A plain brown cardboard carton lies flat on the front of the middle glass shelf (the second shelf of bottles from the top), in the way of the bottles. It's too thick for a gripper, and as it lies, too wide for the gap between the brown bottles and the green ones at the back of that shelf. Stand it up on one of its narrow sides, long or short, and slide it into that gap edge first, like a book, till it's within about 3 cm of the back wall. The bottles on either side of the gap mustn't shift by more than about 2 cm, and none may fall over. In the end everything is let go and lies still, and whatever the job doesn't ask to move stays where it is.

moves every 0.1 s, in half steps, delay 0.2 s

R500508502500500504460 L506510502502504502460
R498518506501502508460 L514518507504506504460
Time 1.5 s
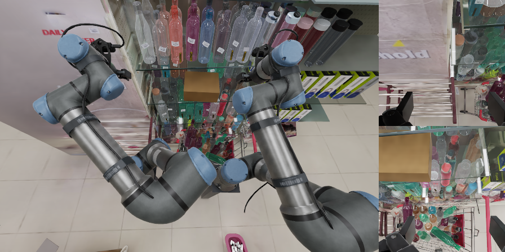C561 R581642393501588548600500497087 L424639392498586551600502501087

R497526508501502510460 L519526509506508506460
R495526510503502510467 L521524510505508508460
R497522508501502508482 L516522505503508508460
R497522508501502508494 L516522507504508506460
R497522508501502510500 L516522507504508506465
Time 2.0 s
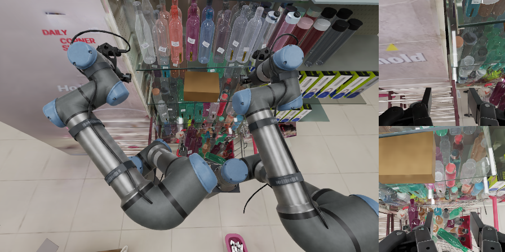C561 R580646394496587549600507496041 L428644394497584554600507496034

R497524508501504510500 L519524509506508506480
R497524508501504510500 L520524507503510508492
R497522508501502508500 L516522507504508506500
R497522508501502510500 L516522507504508506500
R495522508501502510500 L518524507506508506500
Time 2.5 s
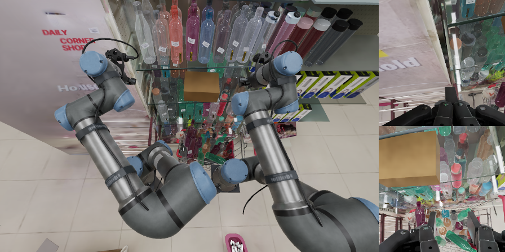C561 R580651396491586551599514494040 L432649396496583556599512489000

R497524508501502512500 L520526507505510508500
R497526510503502510500 L520524507505510508500
R497522508501502508500 L516520507504508506500
R495522508501502508500 L516522507504508506500
R497522508501502510500 L515524509503508508500
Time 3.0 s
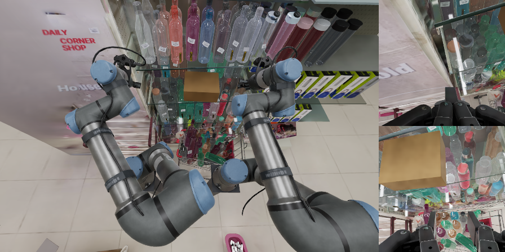C561 R579656398485584552597522493040 L436655398496580560597518483000

R497526510503504512500 L519526509505508508500
R497524510501504512500 L519526509505508508500
R497522508501502510500 L516522507504508506500
R497522508501502510500 L516522507504508506500
R497522508501502510500 L515524509504508506500
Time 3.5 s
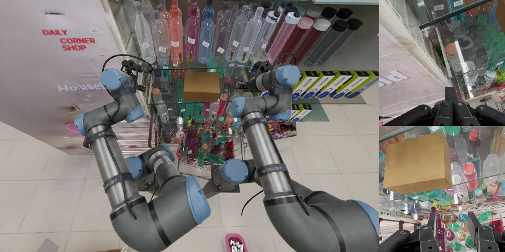C561 R578661400479582554595531491040 L440660400495577563594524478000

R497524510501504512500 L519528509505510508500
R497524508501502510500 L519526509503510508500
R497522508501502510500 L515522509503508508500
R497520508501502510500 L515522509504508506500
R497522510503504512500 L515524509505510508500
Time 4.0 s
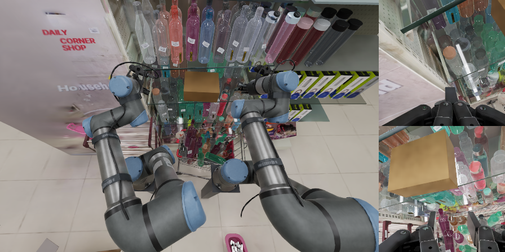C561 R577666401473579555592538490040 L443665402495575566591530472000

R497524510503504512500 L519526509505510508500
R497526510503504512500 L519526511505510508500
R497522508501502510500 L515522509504508506500
R497522508501502510500 L515522509504508506500
R497520508501502510500 L517524509503510508500
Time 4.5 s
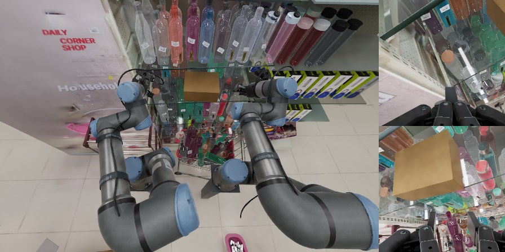C561 R577672403467575558587547489040 L447671404495572569587537467000

R497524510501504512500 L519528509505510508500
R497524510501504512500 L519526509505510508500
R497522508501502510500 L516522507504508506500
R497520508501502510500 L515522509503510508500
R497522508503502512500 L517524509505510508500
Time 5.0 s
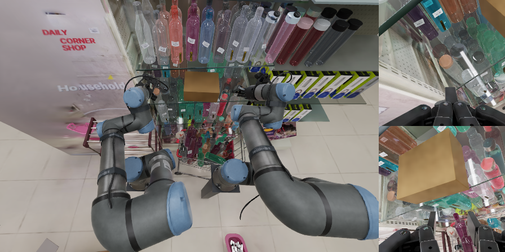C561 R576676405462571559583555487040 L451676406496569572582543463000

R497524510503504512500 L519526511505510508500
R497524510503502512500 L519526509505510508500
R497520510501502510500 L515522509503508508500
R497522508501502512500 L517524509503510508500
R497522510501504512500 L517524509503510508500
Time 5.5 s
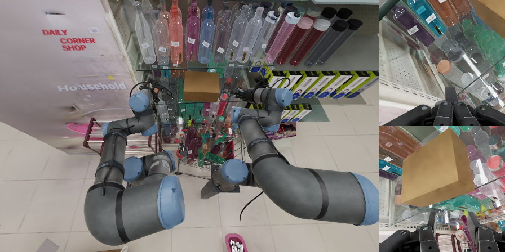C561 R576681408457566562577562488040 L455681408498566575576550459000

R497524510501504512500 L519526509505510508500
R497522510501504512500 L519524511505510508500
R497520508501502512500 L515522509505510508500
R497520510501502512500 L515522509505510508500
R497522510503502512500 L517522509505510508500
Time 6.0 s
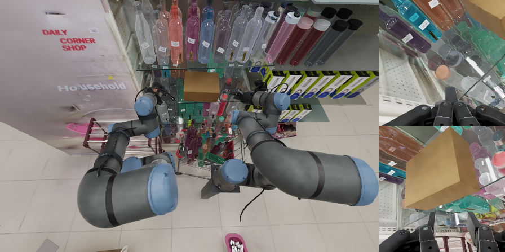C561 R575686410453561564571569486040 L459686411499563578569557455000

R497524510503504512500 L521526512505510508500
R497524510503504514500 L519526511505510508500
R497520510501504512500 L517524509503510508500
R499520510501502512500 L515522509503510508500
R499520510501502512500 L517522509505512508500
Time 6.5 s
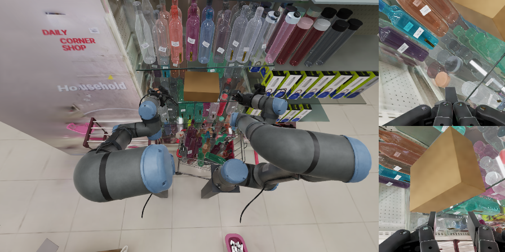C561 R574691412448554566563577486040 L463692413502559581562563453000

R497524510503502514500 L519524511507512509500
R495522510503504514500 L521524512505512510500
R497520510501504512500 L519522511505510508500
R499520510501504512500 L517522511505510508500
R499522512501502512500 L517522511505510508500
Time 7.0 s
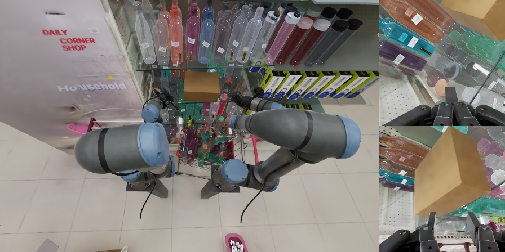C561 R574695415445548568555583487040 L467697416505556583552569451000

R497522512503502514500 L521524512505512510500
R497520514503504514500 L519524511505512510500
R497518510503504512500 L515522511505510508500
R499518512501504512500 L517522511505512508500
R497520512501502514500 L519522511505512508500
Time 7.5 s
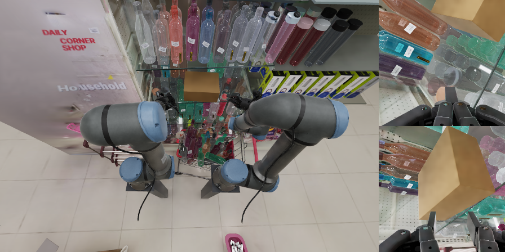C561 R573700417442540571545588487040 L471702419508552585543575450000

R499522514503504516500 L521524514507514511500
R497522514503504516500 L521522514507512511500
R499518512503504512500 L519520511505512508500
R497518512503502512500 L519518511505512508500
R497518512503502514500 L519520513505512510500
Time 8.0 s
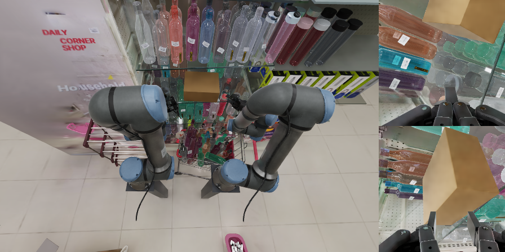C561 R573704420440532573535593487040 L475707421512549587533580450000

R497522514503504516500 L519522515507512511500
R499522514503504516500 L521522516507514511500
R499518512501504512500 L517520511505512508500
R497518512501502514500 L517520513505512510500
R497518514503504514500 L517520513507512511500
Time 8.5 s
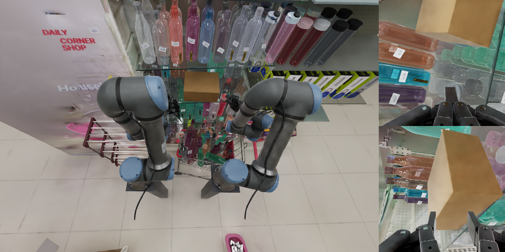C561 R572709423438523575523597489040 L479712424517545587521585452000

R497522516503504516500 L521522516507514511500
R497520514503504516500 L521522514507514511500
R499516510501502512500 L517516511505510508500
R497516510503502512500 L515516511505510508500
R497514512503502512500 L515514511505510508500
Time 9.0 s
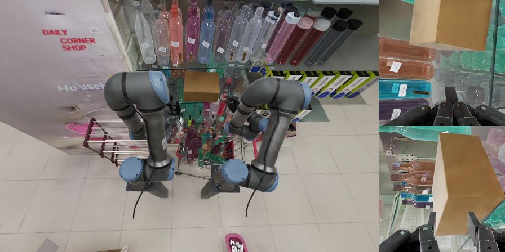C561 R572713426438515577512599491040 L483716427521542588510589455000

R497516514503504514500 L517516513505512508500
R499514512501502512500 L515516511505510508500
R499514510501502510500 L513514511506510506500
R499512508501502510500 L511514509506508506500
R500508504502502506500 L508508507504506504500
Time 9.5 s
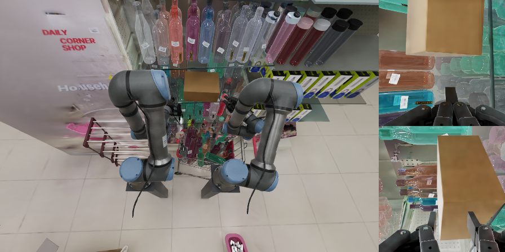C561 R571716428439507579502600492040 L486720430525540588501591458000

R498508506 L508508505
R498508506 L508506505
R497510508 L510508507
R500508506 L508508507
R500508506 L508508507
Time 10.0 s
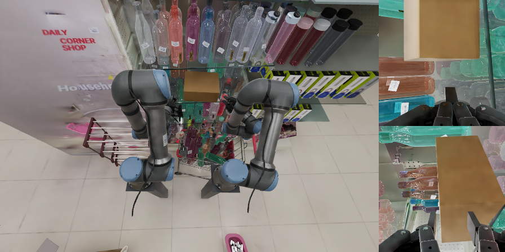C561 R571718429439505579499600493040 L487722431527539588498591460000

R500506506 L506508506
R500506504 L504506506
R500506504 L504506504
R500506504 L504504502
R500506504 L506504502
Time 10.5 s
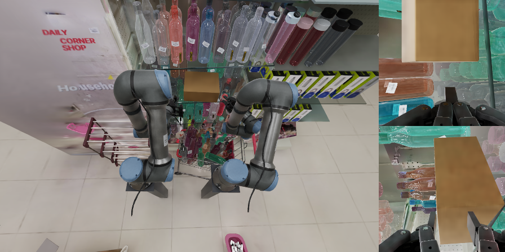C561 R571719431439505579499600493040 L489723432527539588498591460000

R498506504 L504504504
R498506504 L504504504
R498504504 L504504504
R500504502 L504504502
R500504502 L504506502
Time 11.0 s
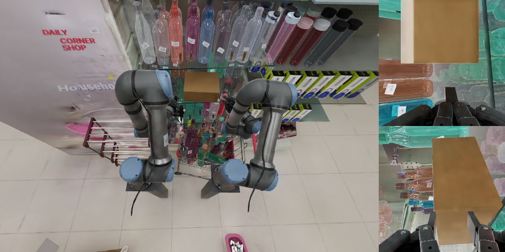C561 R571720431439505579499600493040 L490724433527539588498591460000

R500504504 L504506502
R500504504 L504504504
R500506504 L504504504
R500506502 L504504504
R500504502 L504504502
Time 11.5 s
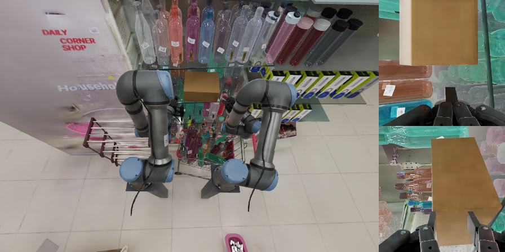C561 R571720432439505579499600493040 L490725434527539588498591460000

hold
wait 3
R503502512 L501502512
R506504523 L500504522
R506506531 L502504530
R506506529 L502506528
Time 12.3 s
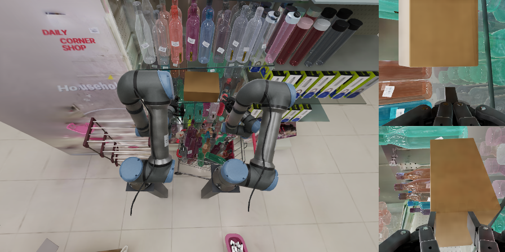C561 R571721434439505579499600493040 L491725436527539588498591460000

R504504528 L502504530
R504504528 L502504528
R501502518 L503502520
R501504518 L503504516
R499504518 L503504516
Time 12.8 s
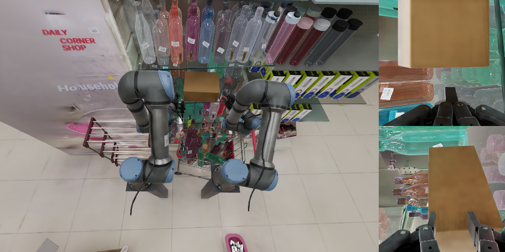C561 R572722440439505579499600493040 L491726442527539588498591460000

R501504520 L503504518
R497502516 L505502516
R497502516 L507502515
R495502516 L509502515
R495502512 L507502513
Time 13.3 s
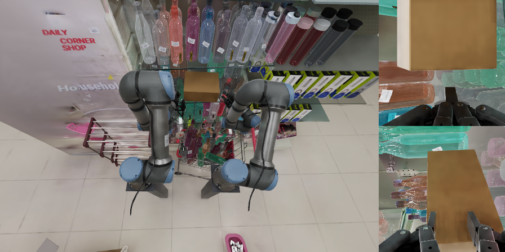C561 R572723444439505579499600493040 L492727446527539588498591460000

R491502507 L507502509
R490502505 L510502503
R490502503 L510502501
R492500501 L510500501
R492500501 L508500503
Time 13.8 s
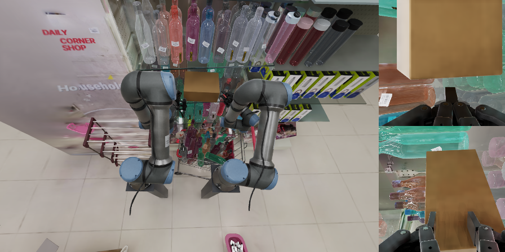C561 R570723446439505579499600493040 L494727448527539588498591460000

R492500501 L508500503
R494500502 L506500502
R496500500 L506502500
R496500498 L506502498
R494500498 L506500498
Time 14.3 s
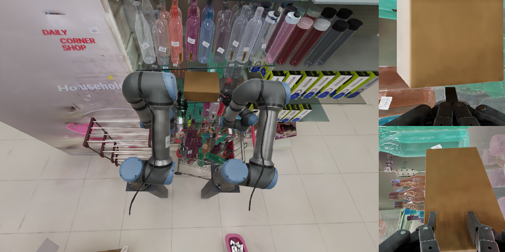C561 R568723447439505579499600493040 L496727448527539588498591460000

R494500500 L506498498
R494500500 L504498500
R494500500 L504498500
R494500498 L504498500
R494500498 L506498498
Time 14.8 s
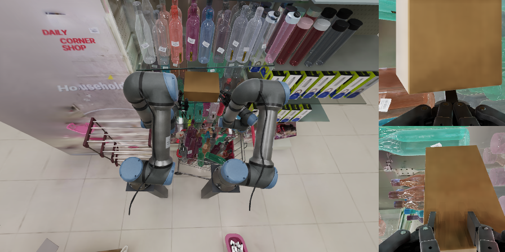C561 R567723447439505579499600493040 L497727448527540588498591459000

R494500498 L506498498
R494500500 L508500499
R492500499 L508498499
R494500498 L508498499
R494500498 L506498498
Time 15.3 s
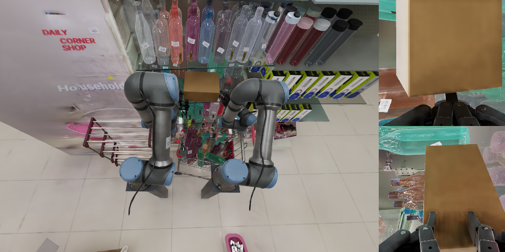C561 R566723447440505580499600493040 L498727448526540588498591460000

R496500498 L506498498
R496500498 L506498498
R496500498 L506498498
R496500498 L506498498
R496500498 L506498498
R496500498 L504498498
R496500498 L504498498
R494498498 L506498498
R494498498 L506498498
R492486495498498494500 L506498496498502494500
R493474491499498490500 L509498493499502490500
R493464489499498486500 L509498491499502486500
R495466492501498488500 L509498489501502486500
R493466491501498486500 L507500488499502486500
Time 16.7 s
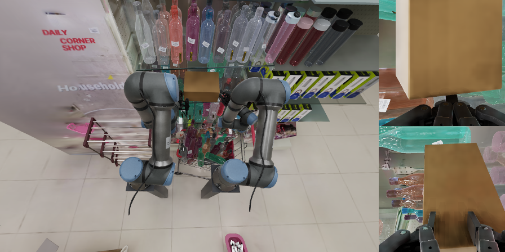C561 R566720446440509580504600492040 L498727447528539588502591459000

R493466491501498488500 L507498488499502486500
R493474491501498490500 L507498492501502490500
R495476490501498490500 L509498489501502488500
R497474488499498488500 L511500485501500488500
R495468484499498486500 L513500481499500486500
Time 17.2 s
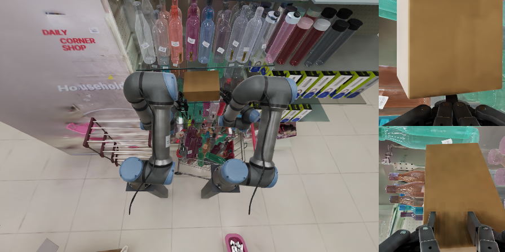C561 R565714444441514579513599492040 L499727445531536588511591459000

R495468484499498486500 L515502481499502486500
R495468484501498486500 L515502481499502486500
R495468484501498488500 L515500481501502486500
R495476488501498492500 L511498485501500490500
R497476488499498490500 L513500485501502488500
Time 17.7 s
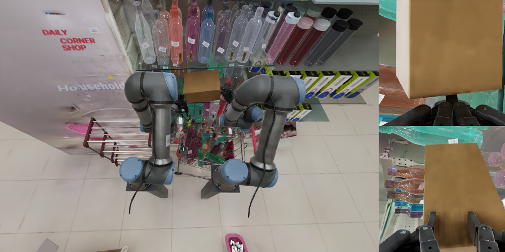C561 R565707441442521579524597492040 L500728441534533588521588458000

R497474486499498488500 L517500483499502488500
R495468484501498484500 L520502479499502484500
R495470484501498486500 L518500479499500486500
R495470484501498486500 L518502479501500484500
R495472482499498486500 L517500481501502486500
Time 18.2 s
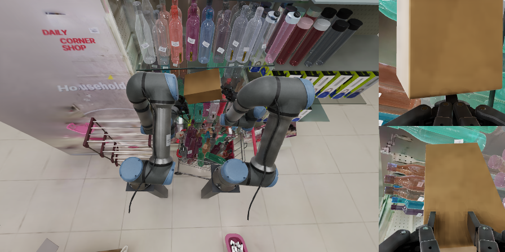C561 R565701438444527578534594492040 L503729438537530588530586458000

R493472483499498486500 L517502481501502484500
R493470485499498484500 L521500482501502484500
R493470485499498484500 L521502482501500484500
R493470485499498482500 L521502483501500484500
R491472483499498484500 L519502483499500484500
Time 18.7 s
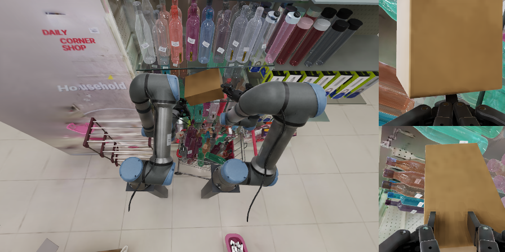C561 R565695435447534578545589491040 L506730434540525588541581458000

R493480489501498490500 L515498489501502488500
R493480491501498488500 L517500491501502486500
R490478493499498484500 L521502491501502484500
R487470491499498480500 L527504490499500480500
R489470491499498480500 L525502490501500480500
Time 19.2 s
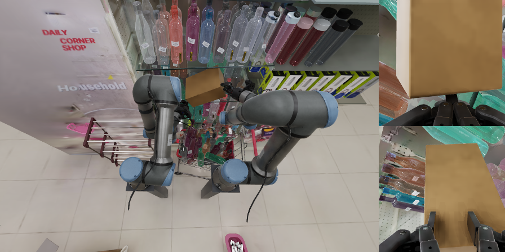C561 R563689433451540577555583492040 L509731432542521588550576458000

R490480493499498486500 L519500493501500484500
R488480495499498484500 L518500495501500484500
R486480499499500482500 L522502498501500482500
R480472499500498478500 L526504498502500478500
R482474499499498480500 L524504498501502480500
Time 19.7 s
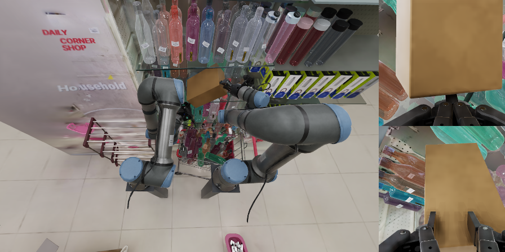C561 R561684432457547577567574492040 L514732431544515589561568458000

R480478499499498480500 L524504498502502478500
R478480498500500478500 L524504498502500478500
R474478498500500476500 L526506498502500476500
R478482498499498480500 L522504498501500480500
R476484498499498480500 L520504497501502480500
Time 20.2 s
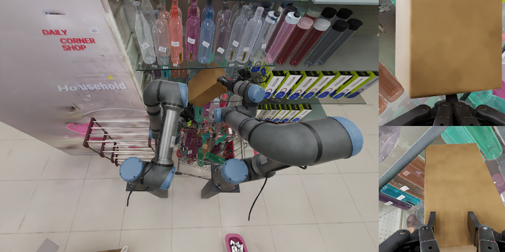C561 R557678432466554577579561492040 L519734430545507589572556459000

R474488498499498480500 L518502497501502480500
R470486498500500478500 L520504499502500478500
R472488498499500480500 L518502499502500478500
R472490498499500482500 L518502499501500480500
R470492498499498482500 L514502499501502480500
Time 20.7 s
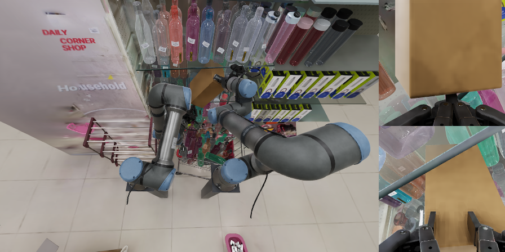C561 R551674432475559577587548492040 L523736430546500589580543459000

R468494500499498480500 L514502499501500480500
R468494498499498480500 L512502499501500480500
R470496498499500482500 L510502499501500482500
R470500498499500484500 L508502499503500484500
R468502500499500484500 L506502498503500484500
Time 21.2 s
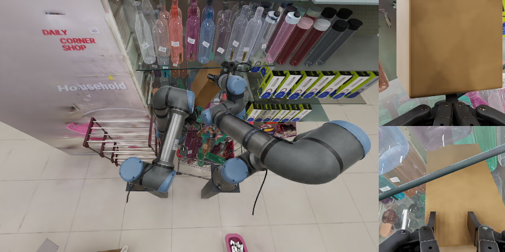C561 R544672432484562577594534492040 L526738430546493589586530458000

R468502498499500484500 L506502498501500484500
R468502498499500486500 L504502498501500484500
R470504498499500486500 L502502498501500486500
R470504500499500488500 L500500500503500486500
R470504500499500488500 L498500500501500488500
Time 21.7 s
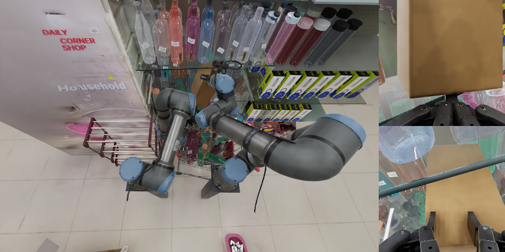C561 R537672432492563577597523492040 L527739430544487589589520459000

R480504499499500492500 L500498500503500492500
R482506499499498492500 L500500498501500492500
R482506499499500492500 L500500500503500492500
R478508498499500490500 L500502500501500490500
R480508499499500492500 L500500500503500492500
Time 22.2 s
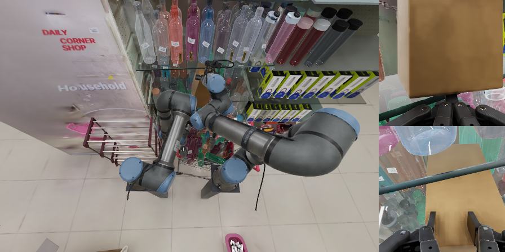C561 R532673432496564577599515492040 L526741430543484589590513459000

R484506499499498492500 L500500498501500492500
R484506499498500494500 L500498498503500492500
R488504499500500494500 L500498500502500494500
R488506499 L500498500502500494500
R490506499498500494500 L500498500
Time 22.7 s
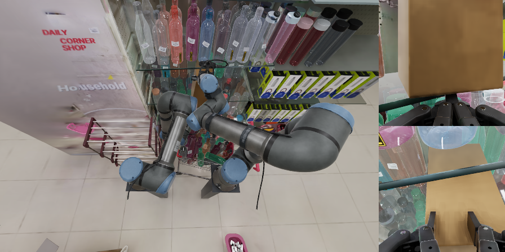C561 R528674432500564577599509492040 L526741430542481589591508459000

R490508497 L500500500500500494500
R490506497498500494500 L500498500
R492504499 L498498498
R492506499 L498498498502500496500
R494504500500500496500
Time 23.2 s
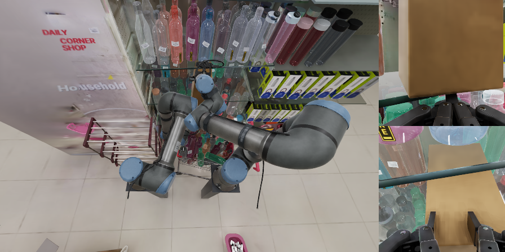C561 R526674432503564577599506492040 L526742430541480589591505459000

R494504498 L500498500
R496504500 L500498500500500498500
R494506500498500498500
R494504500 L500498500500500496500
R494504498
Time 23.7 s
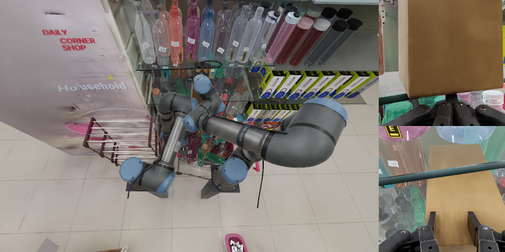C561 R524675432504564577600504492040 L526742430541479589591503459000

R496504498500500498500
R496504500500500496500 L500498500502500498500
R496504500
R496506500 L500498500500500496500
R494504498498498498500
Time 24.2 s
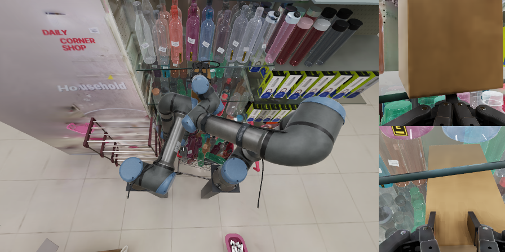C561 R523675432505564577600502492040 L526743430541478589591502459000

R494504498 L500498500
R496504498
hold
hold
hold
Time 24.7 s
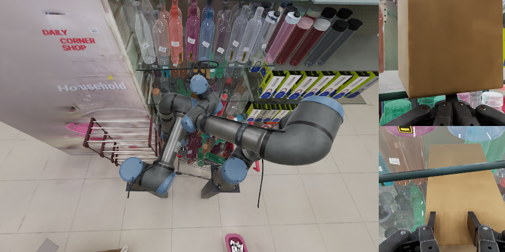C561 R522675432505564577600501492040 L526743430541478589591501459000

hold
R500496498 L498510496
R502488496 L498522494
R502484494 L498530494
R503480492 L501530488
R505482490 L501528482
R507482490 L502526478
R509482489 L500520476
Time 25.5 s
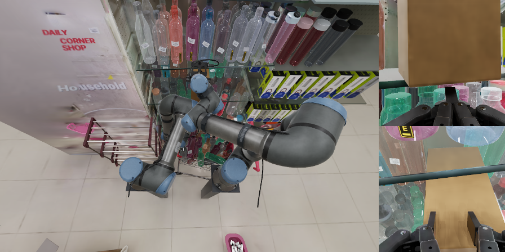C561 R523672431505564576600501492040 L526747428540477589591501459000

R509482487 L500516472
R509484487 L500514472
R511486485 L500510470
R515486483 L498506470
R515486483 L500504470
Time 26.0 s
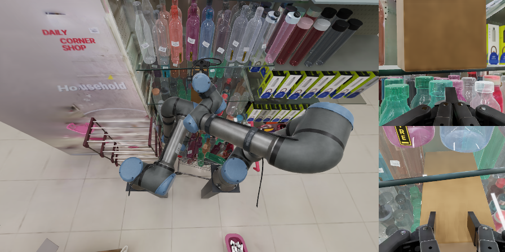C561 R525669428505564576600501492040 L526750422540477589591501459000

R519484481 L500496470
R524480478 L500488468
R534468474 L498474476492494501500
R540458475 L499466488484490503500
R536460481 L500470496484490503500
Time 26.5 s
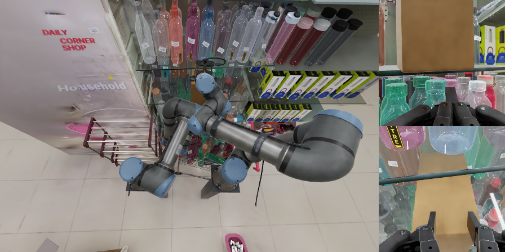C561 R529664424505564576600501492040 L526748415540478589591500459000

R525466486 L502480500488492503500
R519474491 L502486500492494503500
R519472491 L502486500490494503500
R519472491 L500486500490496503500
R519472489 L500486500490494501500
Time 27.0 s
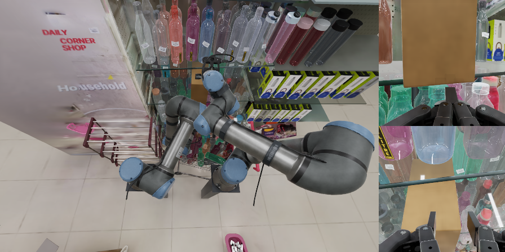C561 R535657420505564576600501492040 L526742415534488593594499466000

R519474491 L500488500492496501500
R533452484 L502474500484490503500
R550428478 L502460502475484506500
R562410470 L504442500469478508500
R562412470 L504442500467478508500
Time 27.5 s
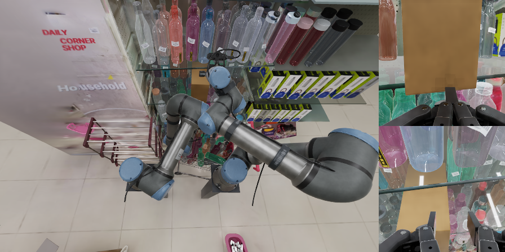C561 R542647417505564576600501492040 L526736415527500596596497473000

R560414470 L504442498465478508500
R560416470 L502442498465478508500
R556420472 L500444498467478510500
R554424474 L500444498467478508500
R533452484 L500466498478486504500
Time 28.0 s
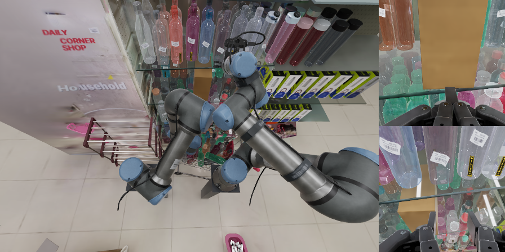C561 R556628411505564576600501492040 L527723415509527596600499491000

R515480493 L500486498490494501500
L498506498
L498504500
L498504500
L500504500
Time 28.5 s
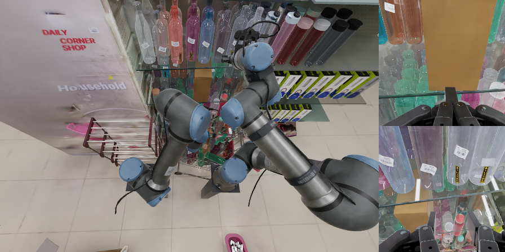C561 R560622409505564576600501492040 L527718415502536593600500498000

L500504500
L500504500
L498504500
L498504498
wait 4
R500500500500500498540 L503502512500500500540
R500500500500500498540 L506502525500502500540
R500500500500500500540 L506502527500502500540
R500500500500500500536 L504502524500500502540
R500500500500500500524 L506502527500500500538
R500500500500500500512 L504502526500500500526
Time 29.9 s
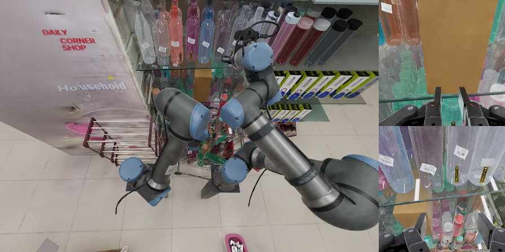C561 R560622409505564576600501492076 L528719419503535593600500497035

L506502527498500500514
L506502529
L506500527
L504500526
L506502527
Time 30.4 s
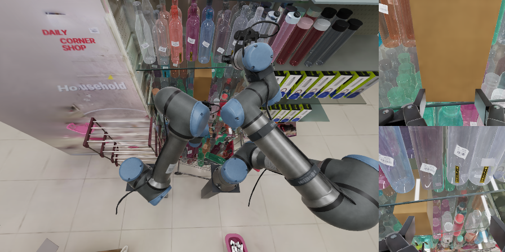C561 R560622409505564576600500493088 L529718425502536593600500497061

L506502527
L506502527
L506502529
L504502524
L504502524
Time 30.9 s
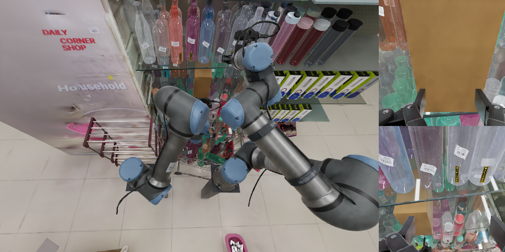C561 R560622409505564576600501493088 L530718431502536593600500497061

L502502528
L502502528
L500502522
L501504516
L499502518
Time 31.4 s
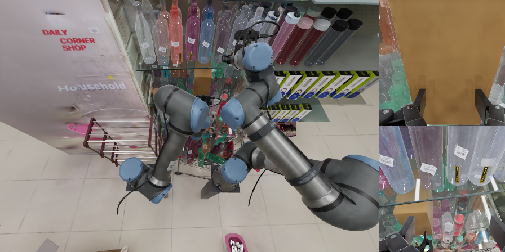C561 R560622409505564576600501493088 L531718436502536593600500497061

L507502521500494500500
L512502525500488500500
L516502527500482500500
L514502525500482500500
L512502525500484500500
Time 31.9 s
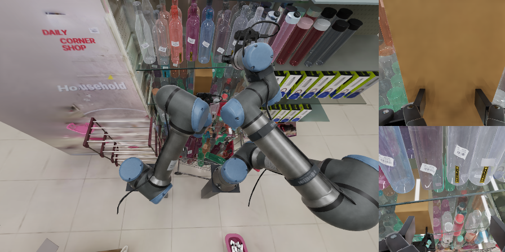C561 R560622409505564576600501493088 L533719441497536593600500503061

L508502527500486500500
L506502531500488500500
L506502531500488500500
L502502530
L496502530500500500500
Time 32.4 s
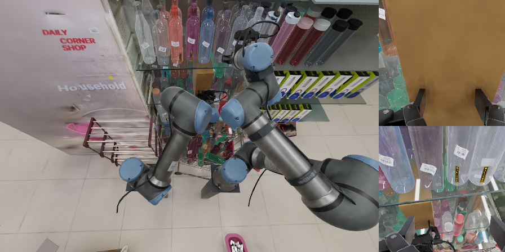C561 R560622409505564576600501493088 L535719448486536592599500515061

L492502531
L492502531
L490500529500508500500
L484502527500514500500
L482502527500518500500
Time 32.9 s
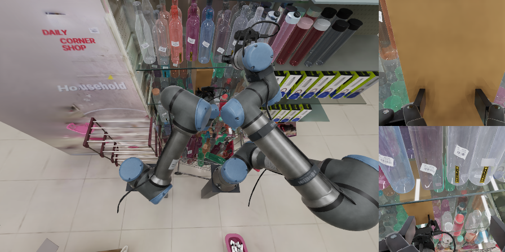C561 R560622409505564576600501493088 L534719454487536593599500514061

L484498527500514500500
L488496529500512500500
L490496529500510500500
L492496531500508500500
L494496530500506500500
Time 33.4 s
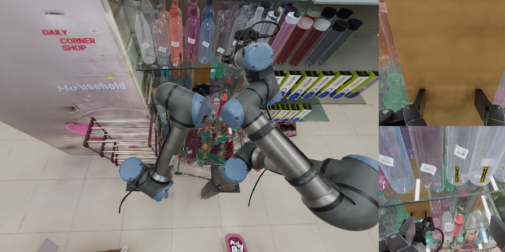C561 R560622409505564576600501493088 L530719460498536593600500502061

L496498530
L498502530
L500502534
L500502532
L500502532
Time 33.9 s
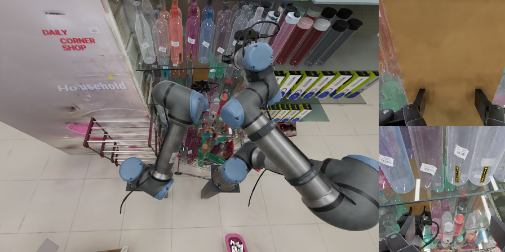C561 R560622409505564576600501493088 L530718467501536593600500499061

L500504532
L500504534
L500504532
L499502520
L499502518
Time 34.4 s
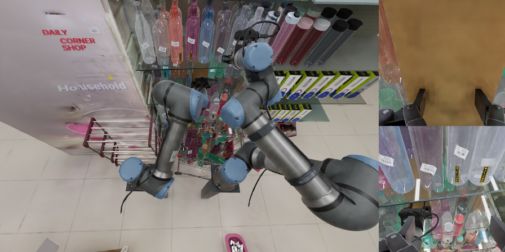C561 R560622409505564576600501493088 L530719475501536593600500499061

L501502518
L500502524
L500502522
L499502520
L499502518
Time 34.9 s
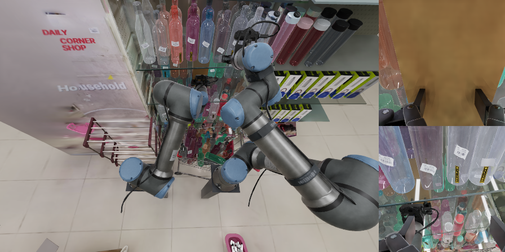C561 R560622409505564576600501493088 L530719479501536593600500499061

L499504514
L499504514
L499502512
L499502512
L499502510
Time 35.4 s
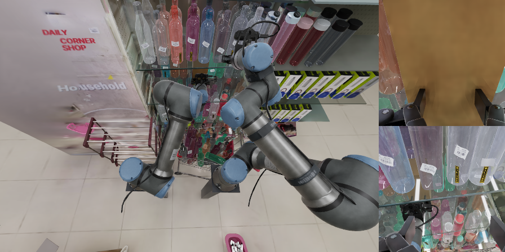C561 R560622409505564576600501493088 L530719482501536593600500499061

L499502510
L499502510
L499502510
L499504510
L499504508
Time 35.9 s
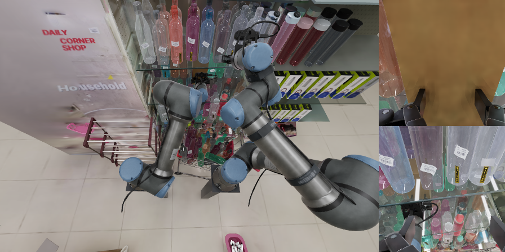C561 R560622409505564576600501493088 L530719484501536593600500499061

L499502508
L500502506
L500502506
L500502506
L499502508
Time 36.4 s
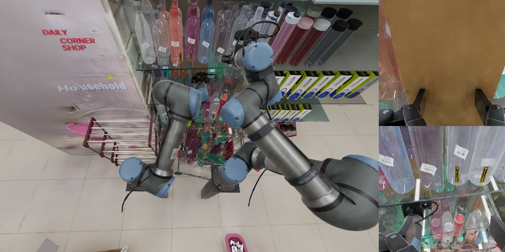C561 R560622409505564576600501493088 L530719485500536593600500499061

L499502508
L499502508
L500502506
L500504506
L500504506
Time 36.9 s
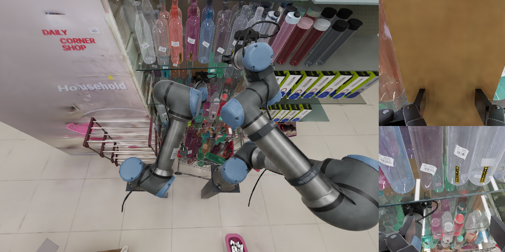C561 R560622409505564576600501493088 L530719486500536593600500499061

L500502504
hold
hold
hold
L499502490500500500526
L498502478500500500526
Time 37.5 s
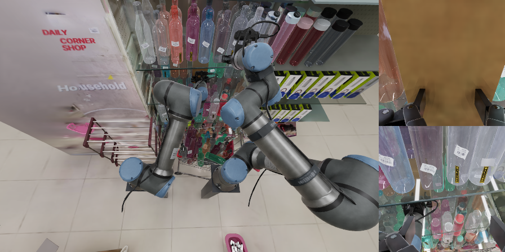C561 R560622409505564576600501493088 L530719487500536593600500499061

L498500468500500500526
L500494468502500500515
L500494468
L500494468
L502494466
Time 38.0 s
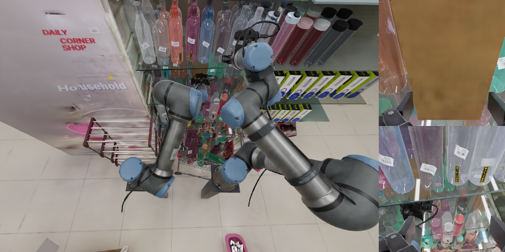C561 R560622409505564576600501493088 L529720481501536593600500499087

L502494468
L500494468
L500492468
L500492468
L500492468
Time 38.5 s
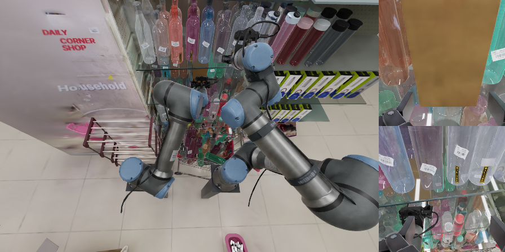C561 R560622409505564576600501493088 L529719474501536593600501499087

L500490472
L500486474
L500484478
L499486480
L501488482
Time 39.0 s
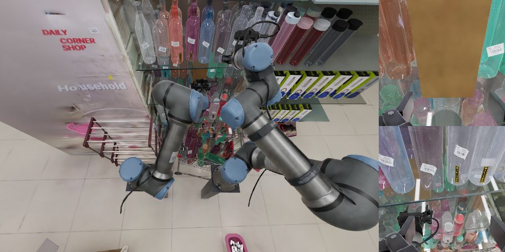C561 R560622409505564576600501493088 L529717468501536593600501499087

L501490484
L501490488
L501470484
L500448478
L499456482
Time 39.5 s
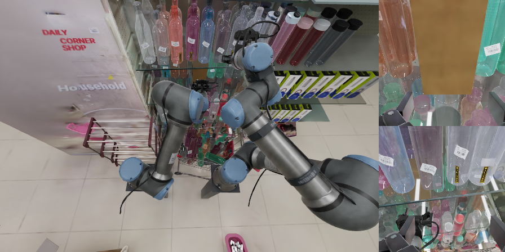C561 R560622409505564576600501493088 L529715464501536593600501499087

L501480492
hold
hold
hold
hold
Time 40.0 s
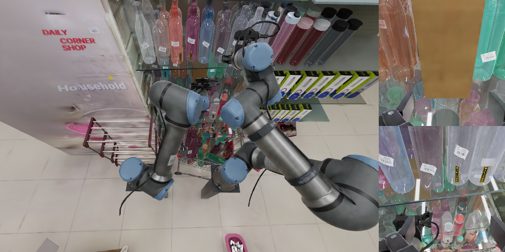C561 R560622409505564576600501493088 L529710462501536593600501499087

hold
hold
hold
hold
hold
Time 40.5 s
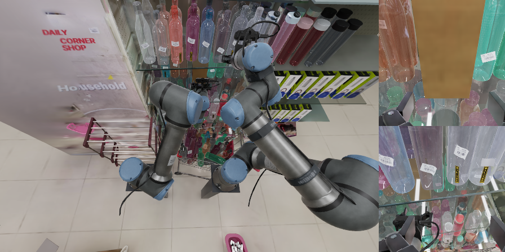C561 R560622409505564576600501493088 L530710462501535594600500499087

hold
hold
hold
hold
hold
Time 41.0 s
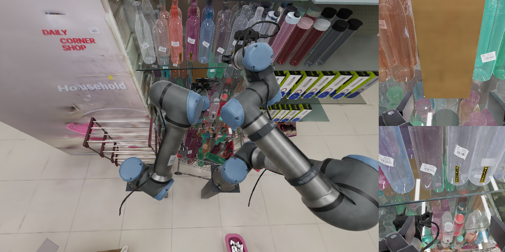C561 R560622409505564576600501493088 L530710462500535594600500499087

done
